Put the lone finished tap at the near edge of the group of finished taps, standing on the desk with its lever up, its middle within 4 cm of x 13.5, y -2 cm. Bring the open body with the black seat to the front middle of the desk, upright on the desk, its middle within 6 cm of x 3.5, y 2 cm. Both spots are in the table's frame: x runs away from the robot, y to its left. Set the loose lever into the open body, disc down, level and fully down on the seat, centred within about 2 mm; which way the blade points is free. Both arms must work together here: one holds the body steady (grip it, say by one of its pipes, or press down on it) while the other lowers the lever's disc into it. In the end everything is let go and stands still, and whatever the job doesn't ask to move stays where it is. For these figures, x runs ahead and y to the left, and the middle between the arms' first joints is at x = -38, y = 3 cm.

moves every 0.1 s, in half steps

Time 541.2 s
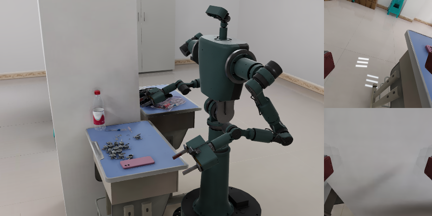C520 R464695795413536468465498594086e597667840 L516694594412539471459470586086e643683647

R515498471495494483460 L483500517510500484460
R529496444491488467460 L462496533517502470460
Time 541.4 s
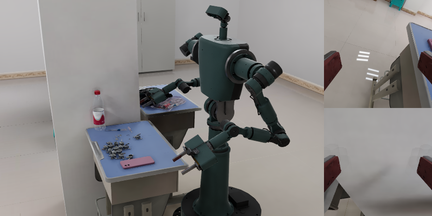C520 R466696791417544465463504593062e594667843 L514696597417549474456470585063e636685646

R541490423488482457470 L446486542524500464468
R547490413486480450488e366534583 L441488547526500456486
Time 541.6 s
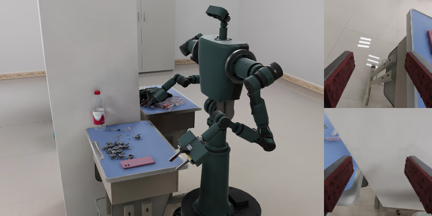C520 R471695782429556457459516590045e583671850 L509696602426564479451469581045e619689644

R545490406487480448495e336552547 L435482549526500456494
R541492404492480450500 L436482547526498456500
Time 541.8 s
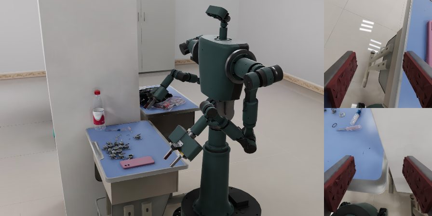C520 R476695773444567451458528586043e566677853 L504696608439578487445470578042e597689641

R530492394496484452500 L434484553526496456500
R519494388500486453500 L433484555526496456500
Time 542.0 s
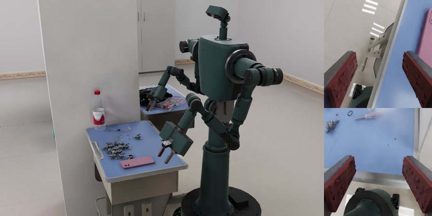C520 R479695761460575447460537584043e548684843 L497696614454589495439472574042e578684641

R503500386509490458500 L427488565525492454500
R490502386517492466500 L421492571523486453500
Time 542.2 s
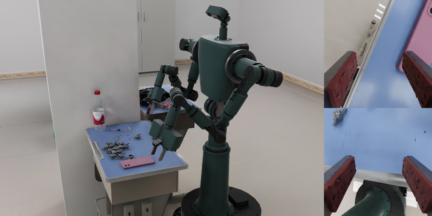C520 R480696749474583450463539584043e532687827 L490697622472596503431477568042e563675642

R477506387525496473500 L418494579518480462500
R467510392532498476500 L418498581512476466500
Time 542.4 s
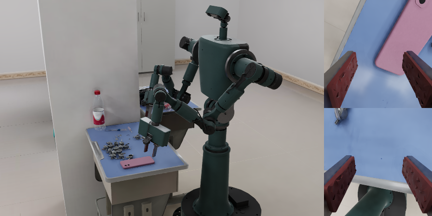C520 R477698738484590459466534588043e519684811 L483698631486599508422485561041e552665645

R457512395537500481500 L421506584504472476500
R452514398540502485500 L421508582497470484500
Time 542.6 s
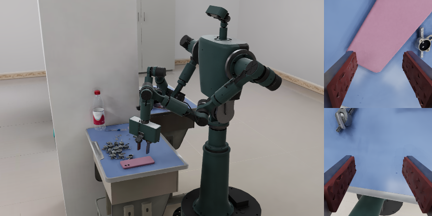C520 R473700727490596473469523592043e509677795 L475700641495600508415491551041e545657649

R454514405539502486500 L426514580491470488500
R454512409539502486500 L429510574488468491500
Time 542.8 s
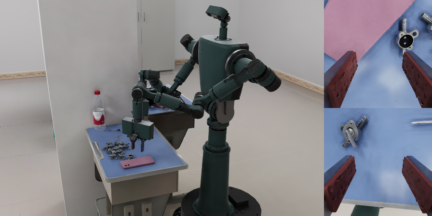C520 R468702717496599488471511595043e502668782 L468702649499600505409497541041e540648651

R464510429529500489500 L444506556491476495500
R474504448521500495500 L457500537494484500500
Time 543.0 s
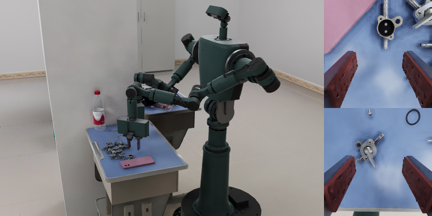C520 R465703710500600498471502596043e498658772 L464704656502600502406501533041e536640652

R486502474511500498500 L473496516496492501500
R495496492 L488492498
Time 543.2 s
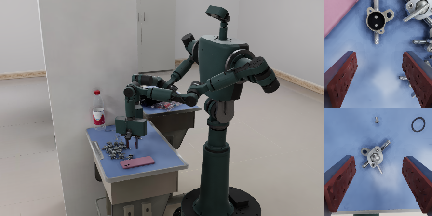C520 R464703708500600500471500596043e497654768 L462704658502600502405501532041e534636652

L493492491
L495494492
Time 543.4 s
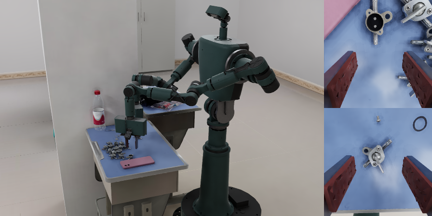C520 R464703707500600500470500595043e497654768 L462704658502600502405501531041e534635651

L494494494
L494496494
L496498494
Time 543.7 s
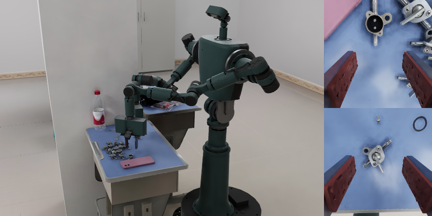C520 R464703707500600500470500595043e497654768 L461703657502600502405501531041e534635651

L497498497
hold
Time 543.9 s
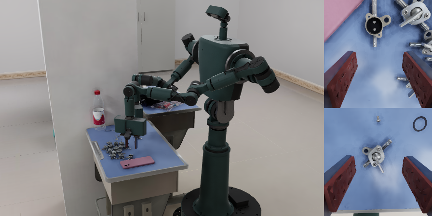C520 R464703708500600500470500595043e497654768 L461703657501600501405501531041e534635651

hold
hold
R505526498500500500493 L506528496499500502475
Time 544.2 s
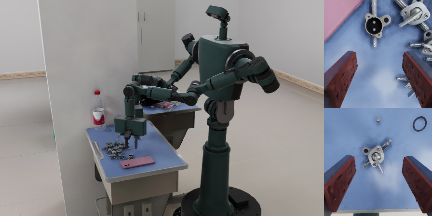C520 R464703707500600500470500595041e498655768 L461704657500600501405500531035e534636651

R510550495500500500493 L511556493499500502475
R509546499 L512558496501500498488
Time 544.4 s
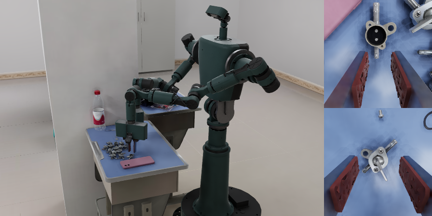C520 R465709707500600500470500595036e499656769 L462710656500600501405500531019e535639651

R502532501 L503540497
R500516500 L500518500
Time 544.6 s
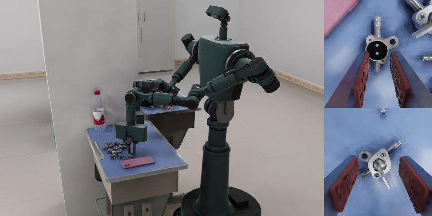C520 R465711707500600500470500595036e500657769 L462711656500600500405500531019e535639651

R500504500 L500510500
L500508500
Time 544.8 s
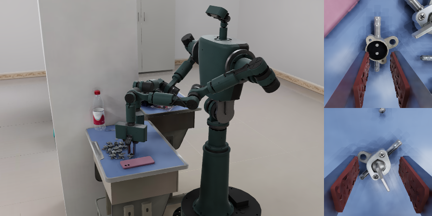C520 R466712707500600501470500595036e500657769 L461711656500600500405500531019e535639651

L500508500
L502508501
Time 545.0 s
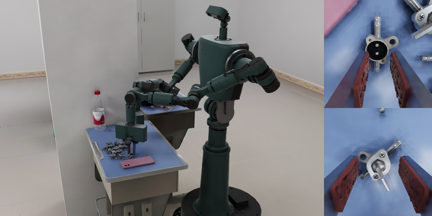C520 R466712707500600501470500595036e500657769 L461711656500600500405500531019e535639651

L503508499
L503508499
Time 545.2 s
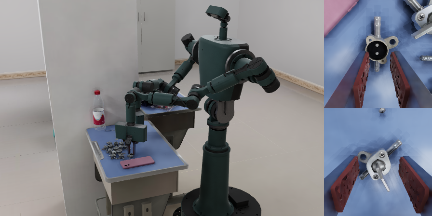C520 R465712707500600501470500595036e500657769 L461711656499600500405499531019e535639651

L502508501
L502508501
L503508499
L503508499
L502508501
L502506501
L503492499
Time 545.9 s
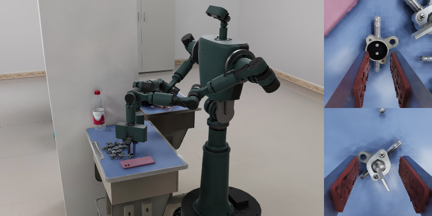C520 R465712707500600501470500595036e500657769 L461711656499600500405499531018e535639651

L502478501
L503480503
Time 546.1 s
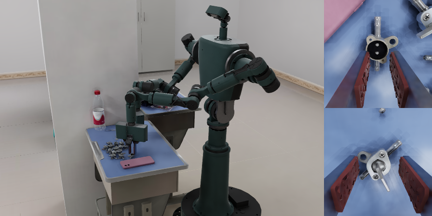C520 R465712707500600501470500595036e500657769 L462710656501600501405500531018e535640651

L502484507500502500500
L503492514
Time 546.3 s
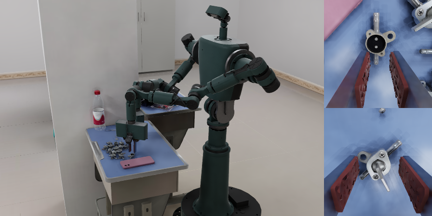C520 R465712707500600501470500595036e500657769 L463708657500600501405500532017e536640652

L503498520
L502502513
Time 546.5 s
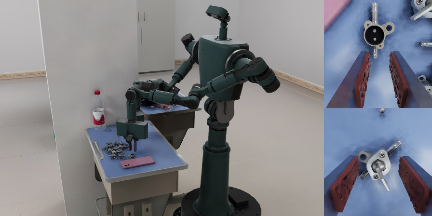C520 R465712707500600501470500595036e500657769 L463708659500600501405500532017e536640653

hold
hold
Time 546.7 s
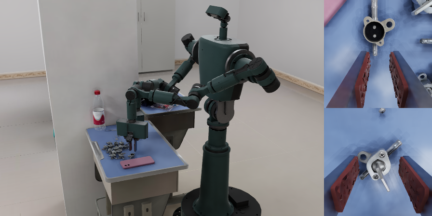C520 R465712707500600501470500595036e500657769 L463708659501600501405500532017e536640653

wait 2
L506514500
L513530500
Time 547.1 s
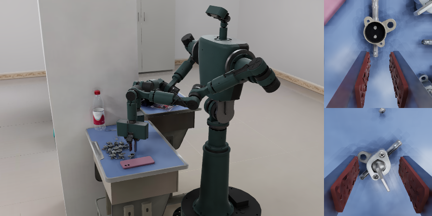C520 R465712707500600501470500595036e500657769 L464710659501600501405500532017e537641653

L510530502
L504522501
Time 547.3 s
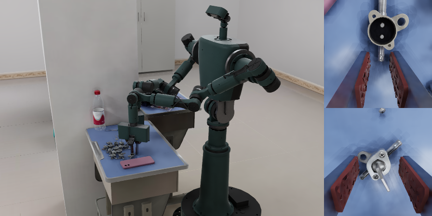C520 R465712707500600501470500595036e500657769 L465713659501600501405500532017e537643653

L498510499
hold
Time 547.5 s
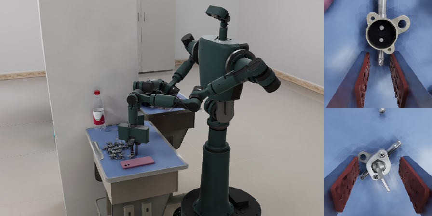C520 R465712707500600501470500595036e500657769 L464714659501600501405500532017e537643653

hold
hold
hold
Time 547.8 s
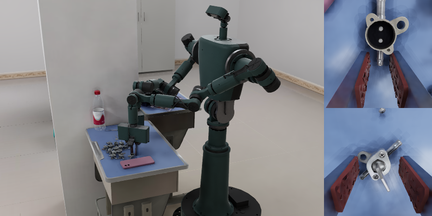C520 R465712707500600501470500595036e500657769 L464714659501600501405500532017e537643653

R500500500500500500464 L500498500500502500483
R500500500500500500464 L500498500500502500483
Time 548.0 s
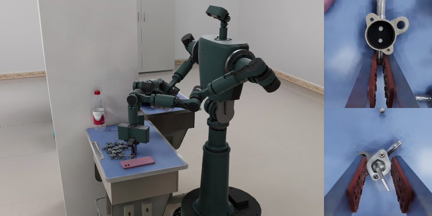C520 R465712707500600501470500595021e500657769 L464714659501600501405500532005e537643653

R500500500500500500478
R500500500500500500481
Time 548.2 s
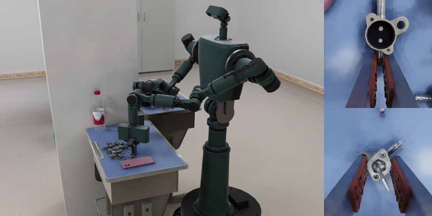C520 R465712707500600500470500595020e500657769 L464714659501600501405500532005e537643653

R500500500500500500481
R500500500500500500481
R499470497500510500490 L506472500500512500496
R495442496498520499490 L511442500500524500496
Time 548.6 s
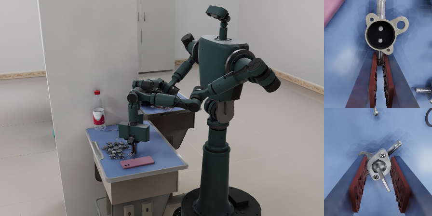C520 R465708708500600501476499597020e499656768 L465710659501600501408500539005e538644654

R487458483498556499490 L527460501500560500496
R482486474498590499490 L544488501500594500496
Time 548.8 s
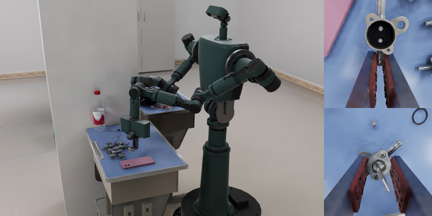C520 R463705706500600500503500600020e499653766 L468705659500600501423499563005e540647655

R482496472498598499490 L553504500501602498496
R480498472497598501490 L549506499501600498496
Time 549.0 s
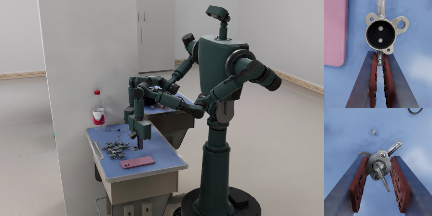C520 R461705703500600500540500592020e500651763 L473705659500600501453499588005e544653654

R480500472497598501490 L546506508500600500496
R480500472498600499490 L545504516500600500496
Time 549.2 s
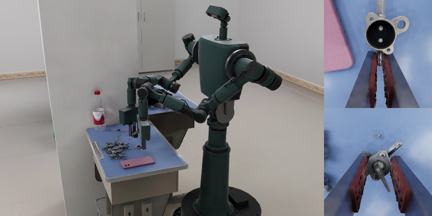C520 R459705700499600499572501569020e500648760 L478706660500600501490499599005e546658653

R480500472498598499490 L538506537498600499496
R480500472498596499490 L529508555498600499496
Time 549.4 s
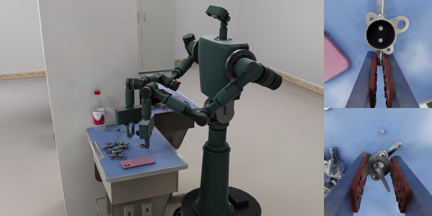C520 R456705697499600499593501538020e500644757 L481706664500600500528500596005e548661651

R488520481498568499490 L521510578501602498496
R491538488500538500490 L516510591501602498496
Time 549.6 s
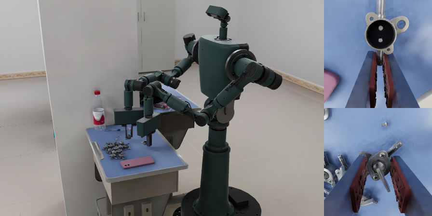C520 R455708696499600499599502517020e500641755 L483707673501600500563499578005e548661651

R498536495500518500490 L511520574500578500496
R499524497 L509532552500554500496
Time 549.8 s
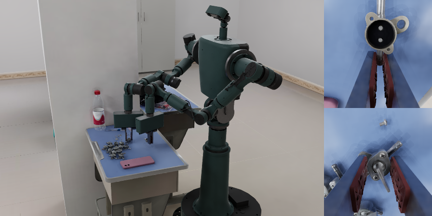C520 R455711695499600498599502512020e501640755 L484709680501600501581499559005e548661652

R501512498 L506532525500528500496
R502504501 L502526507
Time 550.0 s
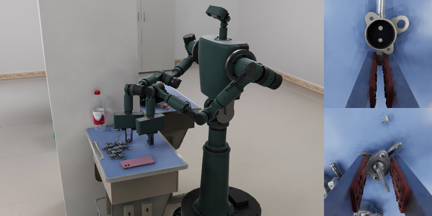C520 R455712695498600498599503512020e501641754 L485712683501600501585499552005e548661652

R500500500500500500515 L500514500500500500514
R500500500500500500515 L500504500500500500514
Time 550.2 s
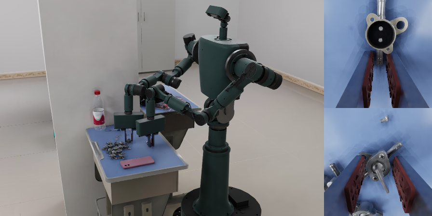C520 R455712695498600498599502512029e501641754 L485714682501600501585499553014e548661652

R502502501501500498509 L500500500500500500507
hold
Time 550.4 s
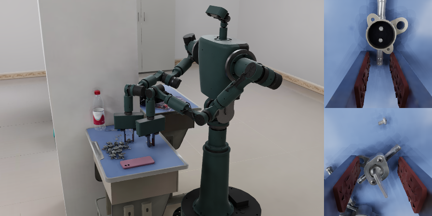C520 R455713696499600499599501512034e501641754 L485714682501600501585499553018e548661652

hold
hold
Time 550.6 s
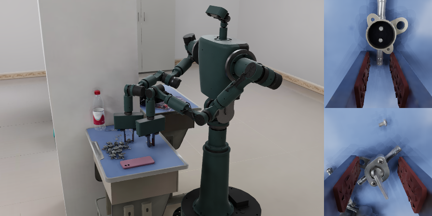C520 R455713696499600499599501512034e501640754 L485714682501600501585499553018e548661652

hold
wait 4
R497472501500508500486 L500494500516502510500
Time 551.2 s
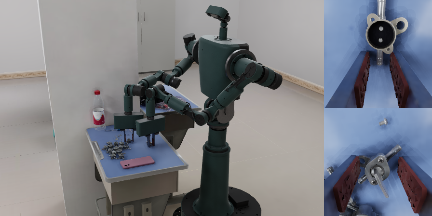C520 R455711695499600499599501511030e501640754 L485713683499600503585499552018e549663651

R495444502498518499486 L501488498530504517500
R487462508495554496494 L504496495541502523500
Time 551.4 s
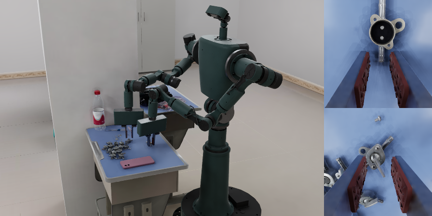C520 R455706695499600497600501499021e500640755 L484712682491598516586499551018e555669648

R477490515494590494500 L503498499547500528500
R474498518495598492500 L505500498549500528500
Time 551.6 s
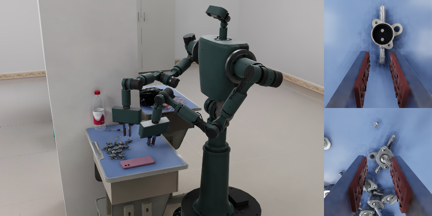C520 R452705696501600495593498463021e498641757 L484711682481592533586500550018e563676644

R475498516493598491500 L504500499549500528500
R475498516493598489500 L504502499551498529500
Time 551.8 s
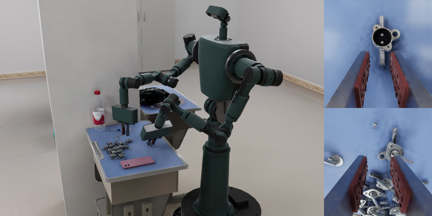C520 R450705698502600492573493431020e497642758 L484710682471582550586500550018e572681641

R476500519496598488500 L504500501552498527500
R476500519497598486500 L501502503548500526500
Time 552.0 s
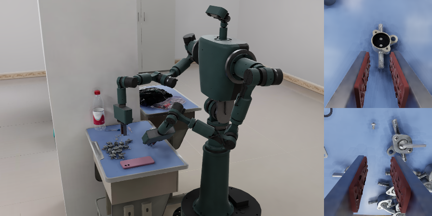C520 R447705700503599490541489410020e496643760 L484710683463567564586500550018e580685639

R475500516495596485500 L499504504544500525500
R475500516497596484500 L499510504529498515500
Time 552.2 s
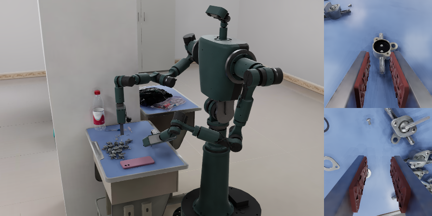C520 R445705702505599487505486401020e494644762 L484711683458554572586500551018e585687638

R477500517498598482500 L499514502515498505500
R475498516499596480500 L501508504508500503500
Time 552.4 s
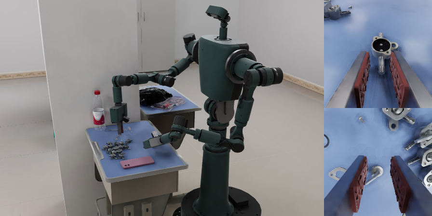C520 R443705703506599484467487406020e493644763 L483711684456550575586499551018e587688638

R475498516499596478500 L500502500
R475498516499596478500
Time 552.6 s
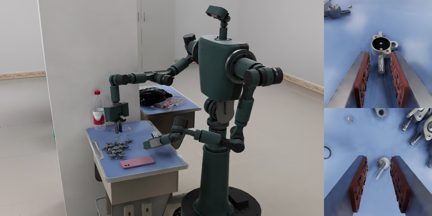C520 R440705705508598482434491425020e491644764 L484712684456550575586499551018e587688638

R477500517499594478500
R482514515500568483500
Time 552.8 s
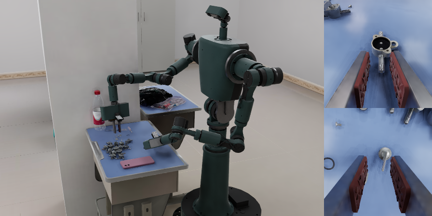C520 R438705707509597480416496446020e490644765 L484712684456550575586499551018e587688638

R486526510500544487500
R494516504500522494500
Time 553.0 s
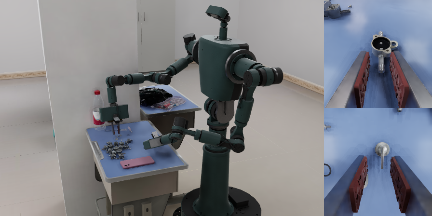C520 R437708707510597478407501462020e489644766 L484712684456550575586499551018e587688638

R499504502
hold
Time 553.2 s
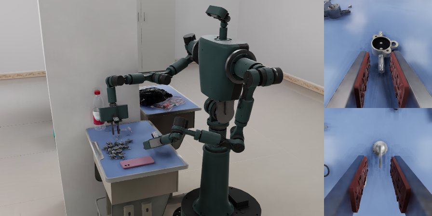C520 R436708707509597477407500463020e489644766 L484712684456550575586499551018e587688638

hold
hold
hold
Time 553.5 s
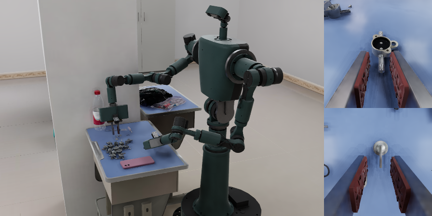C520 R436708707509597477407500463020e489644766 L484712684456550575586499551018e587688638

R498510499502502501492
R496518501502502501491
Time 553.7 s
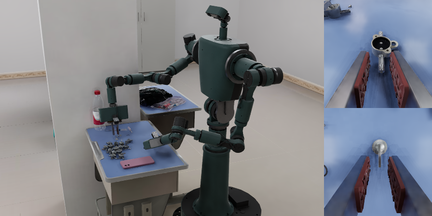C520 R436709708509597478407500464014e489644766 L484712684456550575586499551018e587688638

R497518501 L500500500500500500482
R498516499 L500500500500500500482
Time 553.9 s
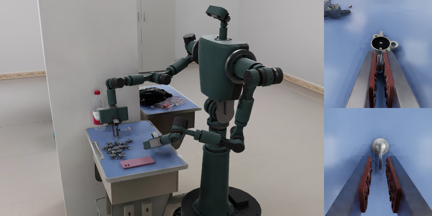C520 R436711708509597478407501464012e489644766 L484712684456550575586499551005e587688638

R500508500500500500488 L500500500500500500495
R500502500500500500488
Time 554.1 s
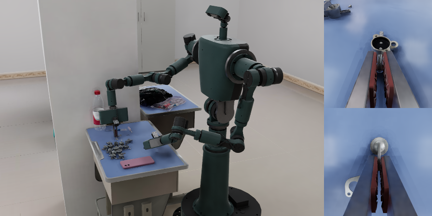C520 R436712708509597478407501464002e489644766 L484712684456550575586499551005e587688638

hold
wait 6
R505470498
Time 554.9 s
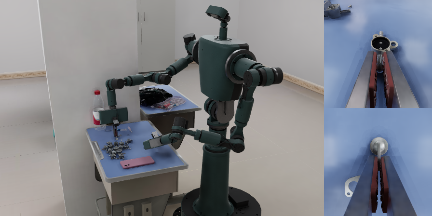C520 R436711708509597478407501464001e489644766 L484712684456550575586499551005e587688638

R510440497500498500499
R550454480498492499499
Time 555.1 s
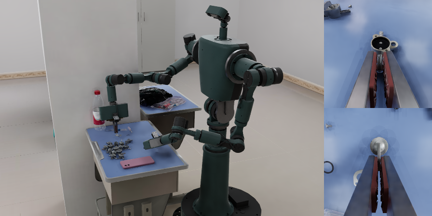C520 R438704707509597478407500463002e491645765 L484712684456550575586499551005e587688638

R588478462500488500499
R609496457500484500499
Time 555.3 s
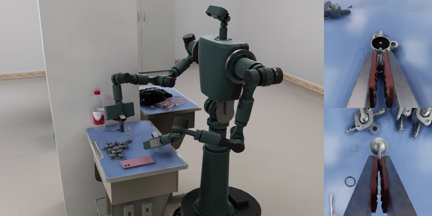C520 R448703703510597478409500458002e497649763 L484712684456550575586499551005e587688638

R609500457500484500499
R606506460501486498499
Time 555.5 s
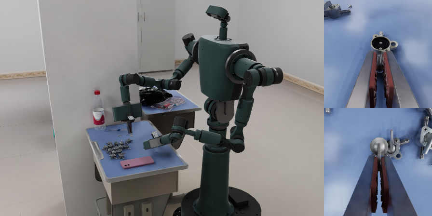C520 R459703699512597479412501453002e504653760 L484712684456550575586499551005e587688638

R599506461500488500499
R577512470500494500499
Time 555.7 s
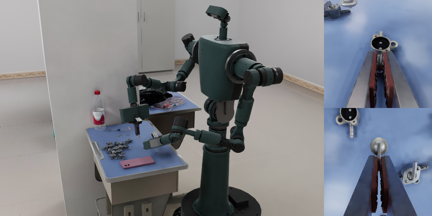C520 R469704694512597480414501450002e510656758 L484712684456550575586499551005e587688638

R558516476
R530510487
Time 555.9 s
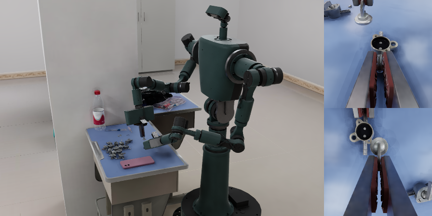C520 R474705693513597480414501450002e514657757 L484712684456550575586499551005e587688638

R510502497
hold
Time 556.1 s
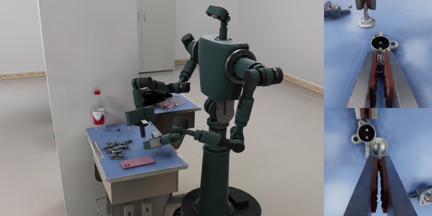C520 R474706693513597480414501450002e515657757 L484712684456550575586499551005e587688638

hold
hold
R517502495
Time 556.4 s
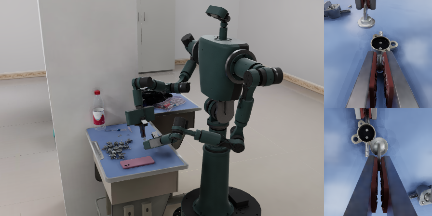C520 R475706693513597480413501450002e515657757 L484712684456550575586499551005e587688638

R533504491
R526512492
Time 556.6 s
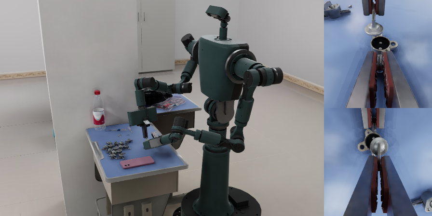C520 R478706691513597480414501450002e518658756 L484712684456550575586499551005e587688638

R512516496
R504510499
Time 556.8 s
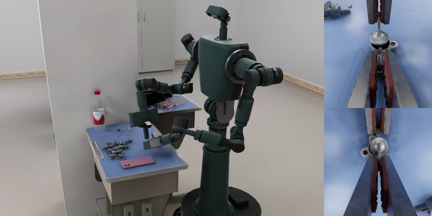C520 R479707691513597479414501450002e519659756 L484712684456550575586499551005e587688638

hold
hold
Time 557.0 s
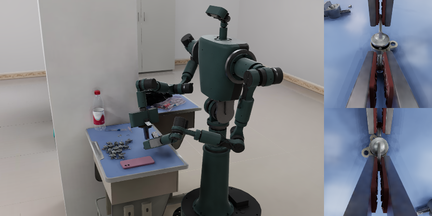C520 R480708691513597480414501450002e519659756 L484712684456550575586499551005e587688638

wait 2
R499502502
R499504504
hold
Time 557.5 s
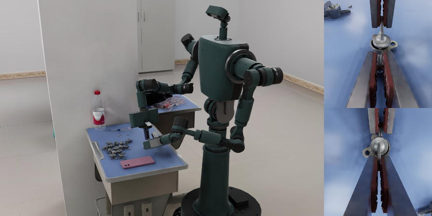C520 R480708691513597480414501450002e519659757 L484712684456550575586499551005e587688638

hold
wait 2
R498502499
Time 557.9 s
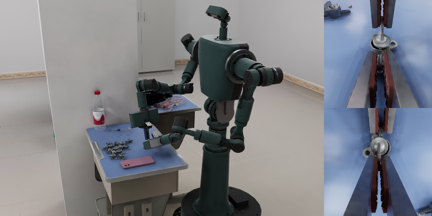C520 R480708691513597480414501450002e519659757 L484712684456550575586499551005e587688638

R496504501
R497502501
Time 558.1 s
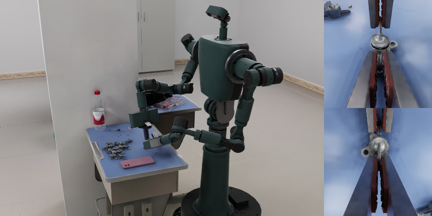C520 R479708691513597480414501450002e519659757 L484712684456550575586499551005e587688638

hold
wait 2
R500506500
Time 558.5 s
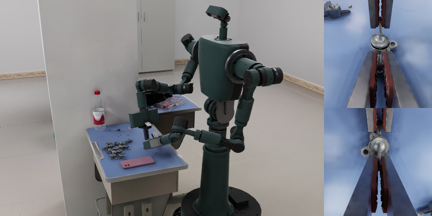C520 R479708691513597479414501450002e519659757 L484712684456550575586499551005e587688638

R501510503
R501508503
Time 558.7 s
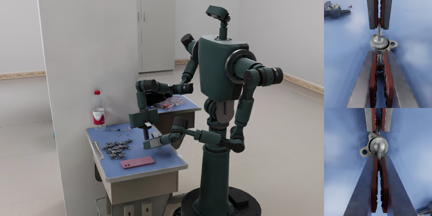C520 R479709691513597479414500449002e519659757 L484712684456550575586499551005e587688638

R499508502
R500504500
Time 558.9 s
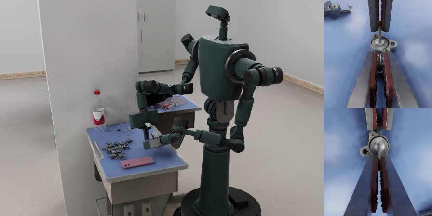C520 R479710691513597479414500449002e519660757 L484712684456550575586499551005e587688638

R500502500
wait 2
R500500500500498500514
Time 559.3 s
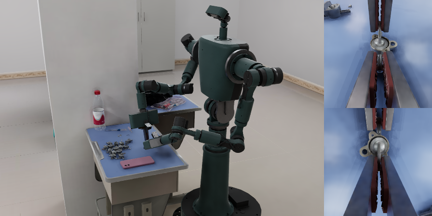C520 R479710691512597479414500449005e519660757 L484712684456550575586499551005e587688638

R500500500500498500510
hold
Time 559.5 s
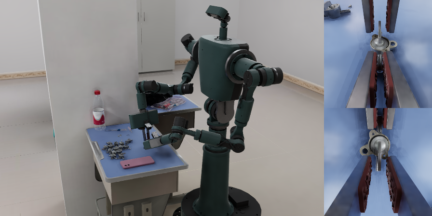C520 R479710692513597480414500449012e519660757 L484712684456550575586499551005e587688638

hold
hold
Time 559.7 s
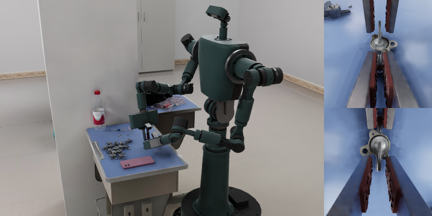C520 R479710692513597480414500449012e519660757 L484712684456549575586499551005e587688638

hold
hold
R499480504500500500528 L499500502500500500514
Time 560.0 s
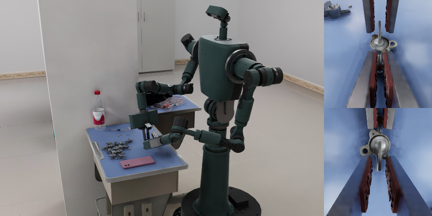C520 R479710692513597480414501449018e519660757 L484712684456549575586499551008e587688638

R495460507500500500528 L499500502500500500513
R486452521500500500515 L500500500500500500505
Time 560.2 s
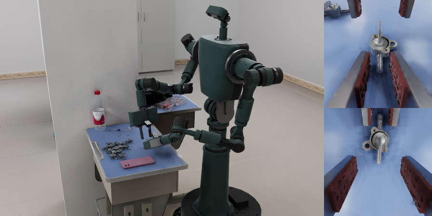C520 R478705693513597480414501449039e518659757 L484712684456550575586499551017e587688638

R480452533
R481462529 L514486478500500500523
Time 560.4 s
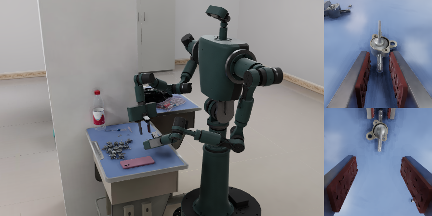C520 R476700697513597480414501449040e517659757 L484711683456549575586499551023e588688637

R486474522 L528470453500500500524
R494488511 L528468451498500499511
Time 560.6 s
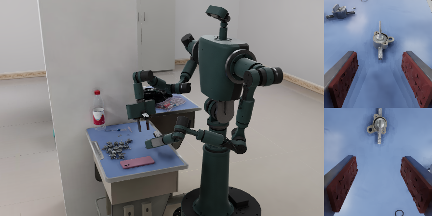C520 R475698698513597480414501449040e516658758 L487708677456550575586499551040e589688634

R499496502 L524470462
L511484481
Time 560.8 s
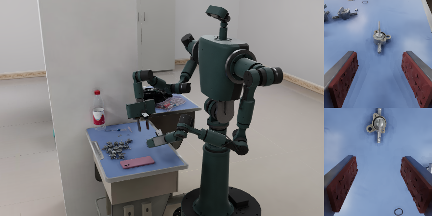C520 R475698699513597480414501449040e516658758 L489705674456550575586500551040e590688632

L502496494
hold
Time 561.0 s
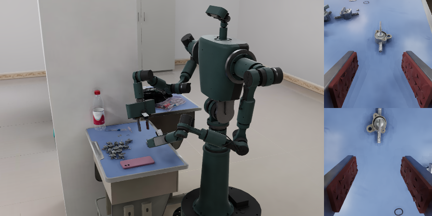C520 R475698699513597480414501449040e516658758 L489705674456550575586500551040e590688632

hold
hold
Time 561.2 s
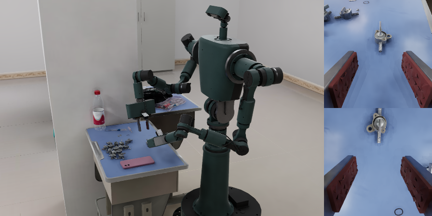C520 R475698699513597480414501449040e516658758 L489705674456550575586499551040e590688632

hold
hold
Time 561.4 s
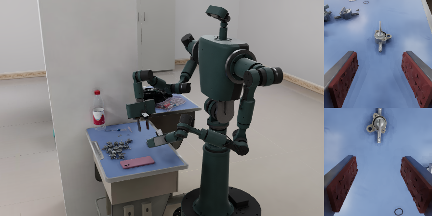C520 R475698699513597480414501449040e516658758 L489705674456550575586499551040e590688632

hold
hold
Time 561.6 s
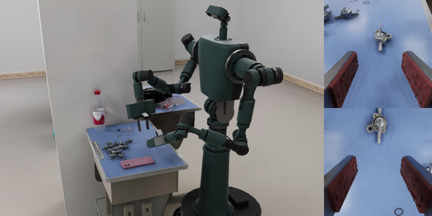C520 R475698699513597480414501449040e516658758 L489705674456550575586499551040e590688632

hold
hold
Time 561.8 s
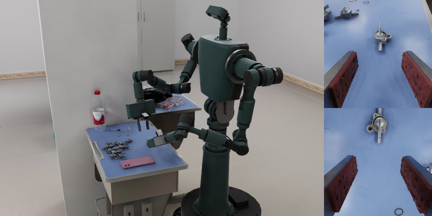C520 R475698699513597480414501449040e516658758 L489705674456550575586499551040e590688632

hold
hold
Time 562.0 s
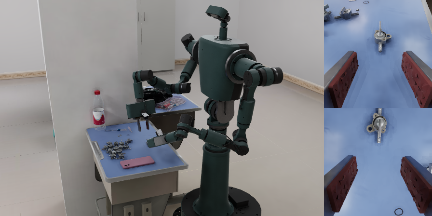C520 R475698699513597480414501449040e516658758 L489705674456550575586499551040e590688632

done
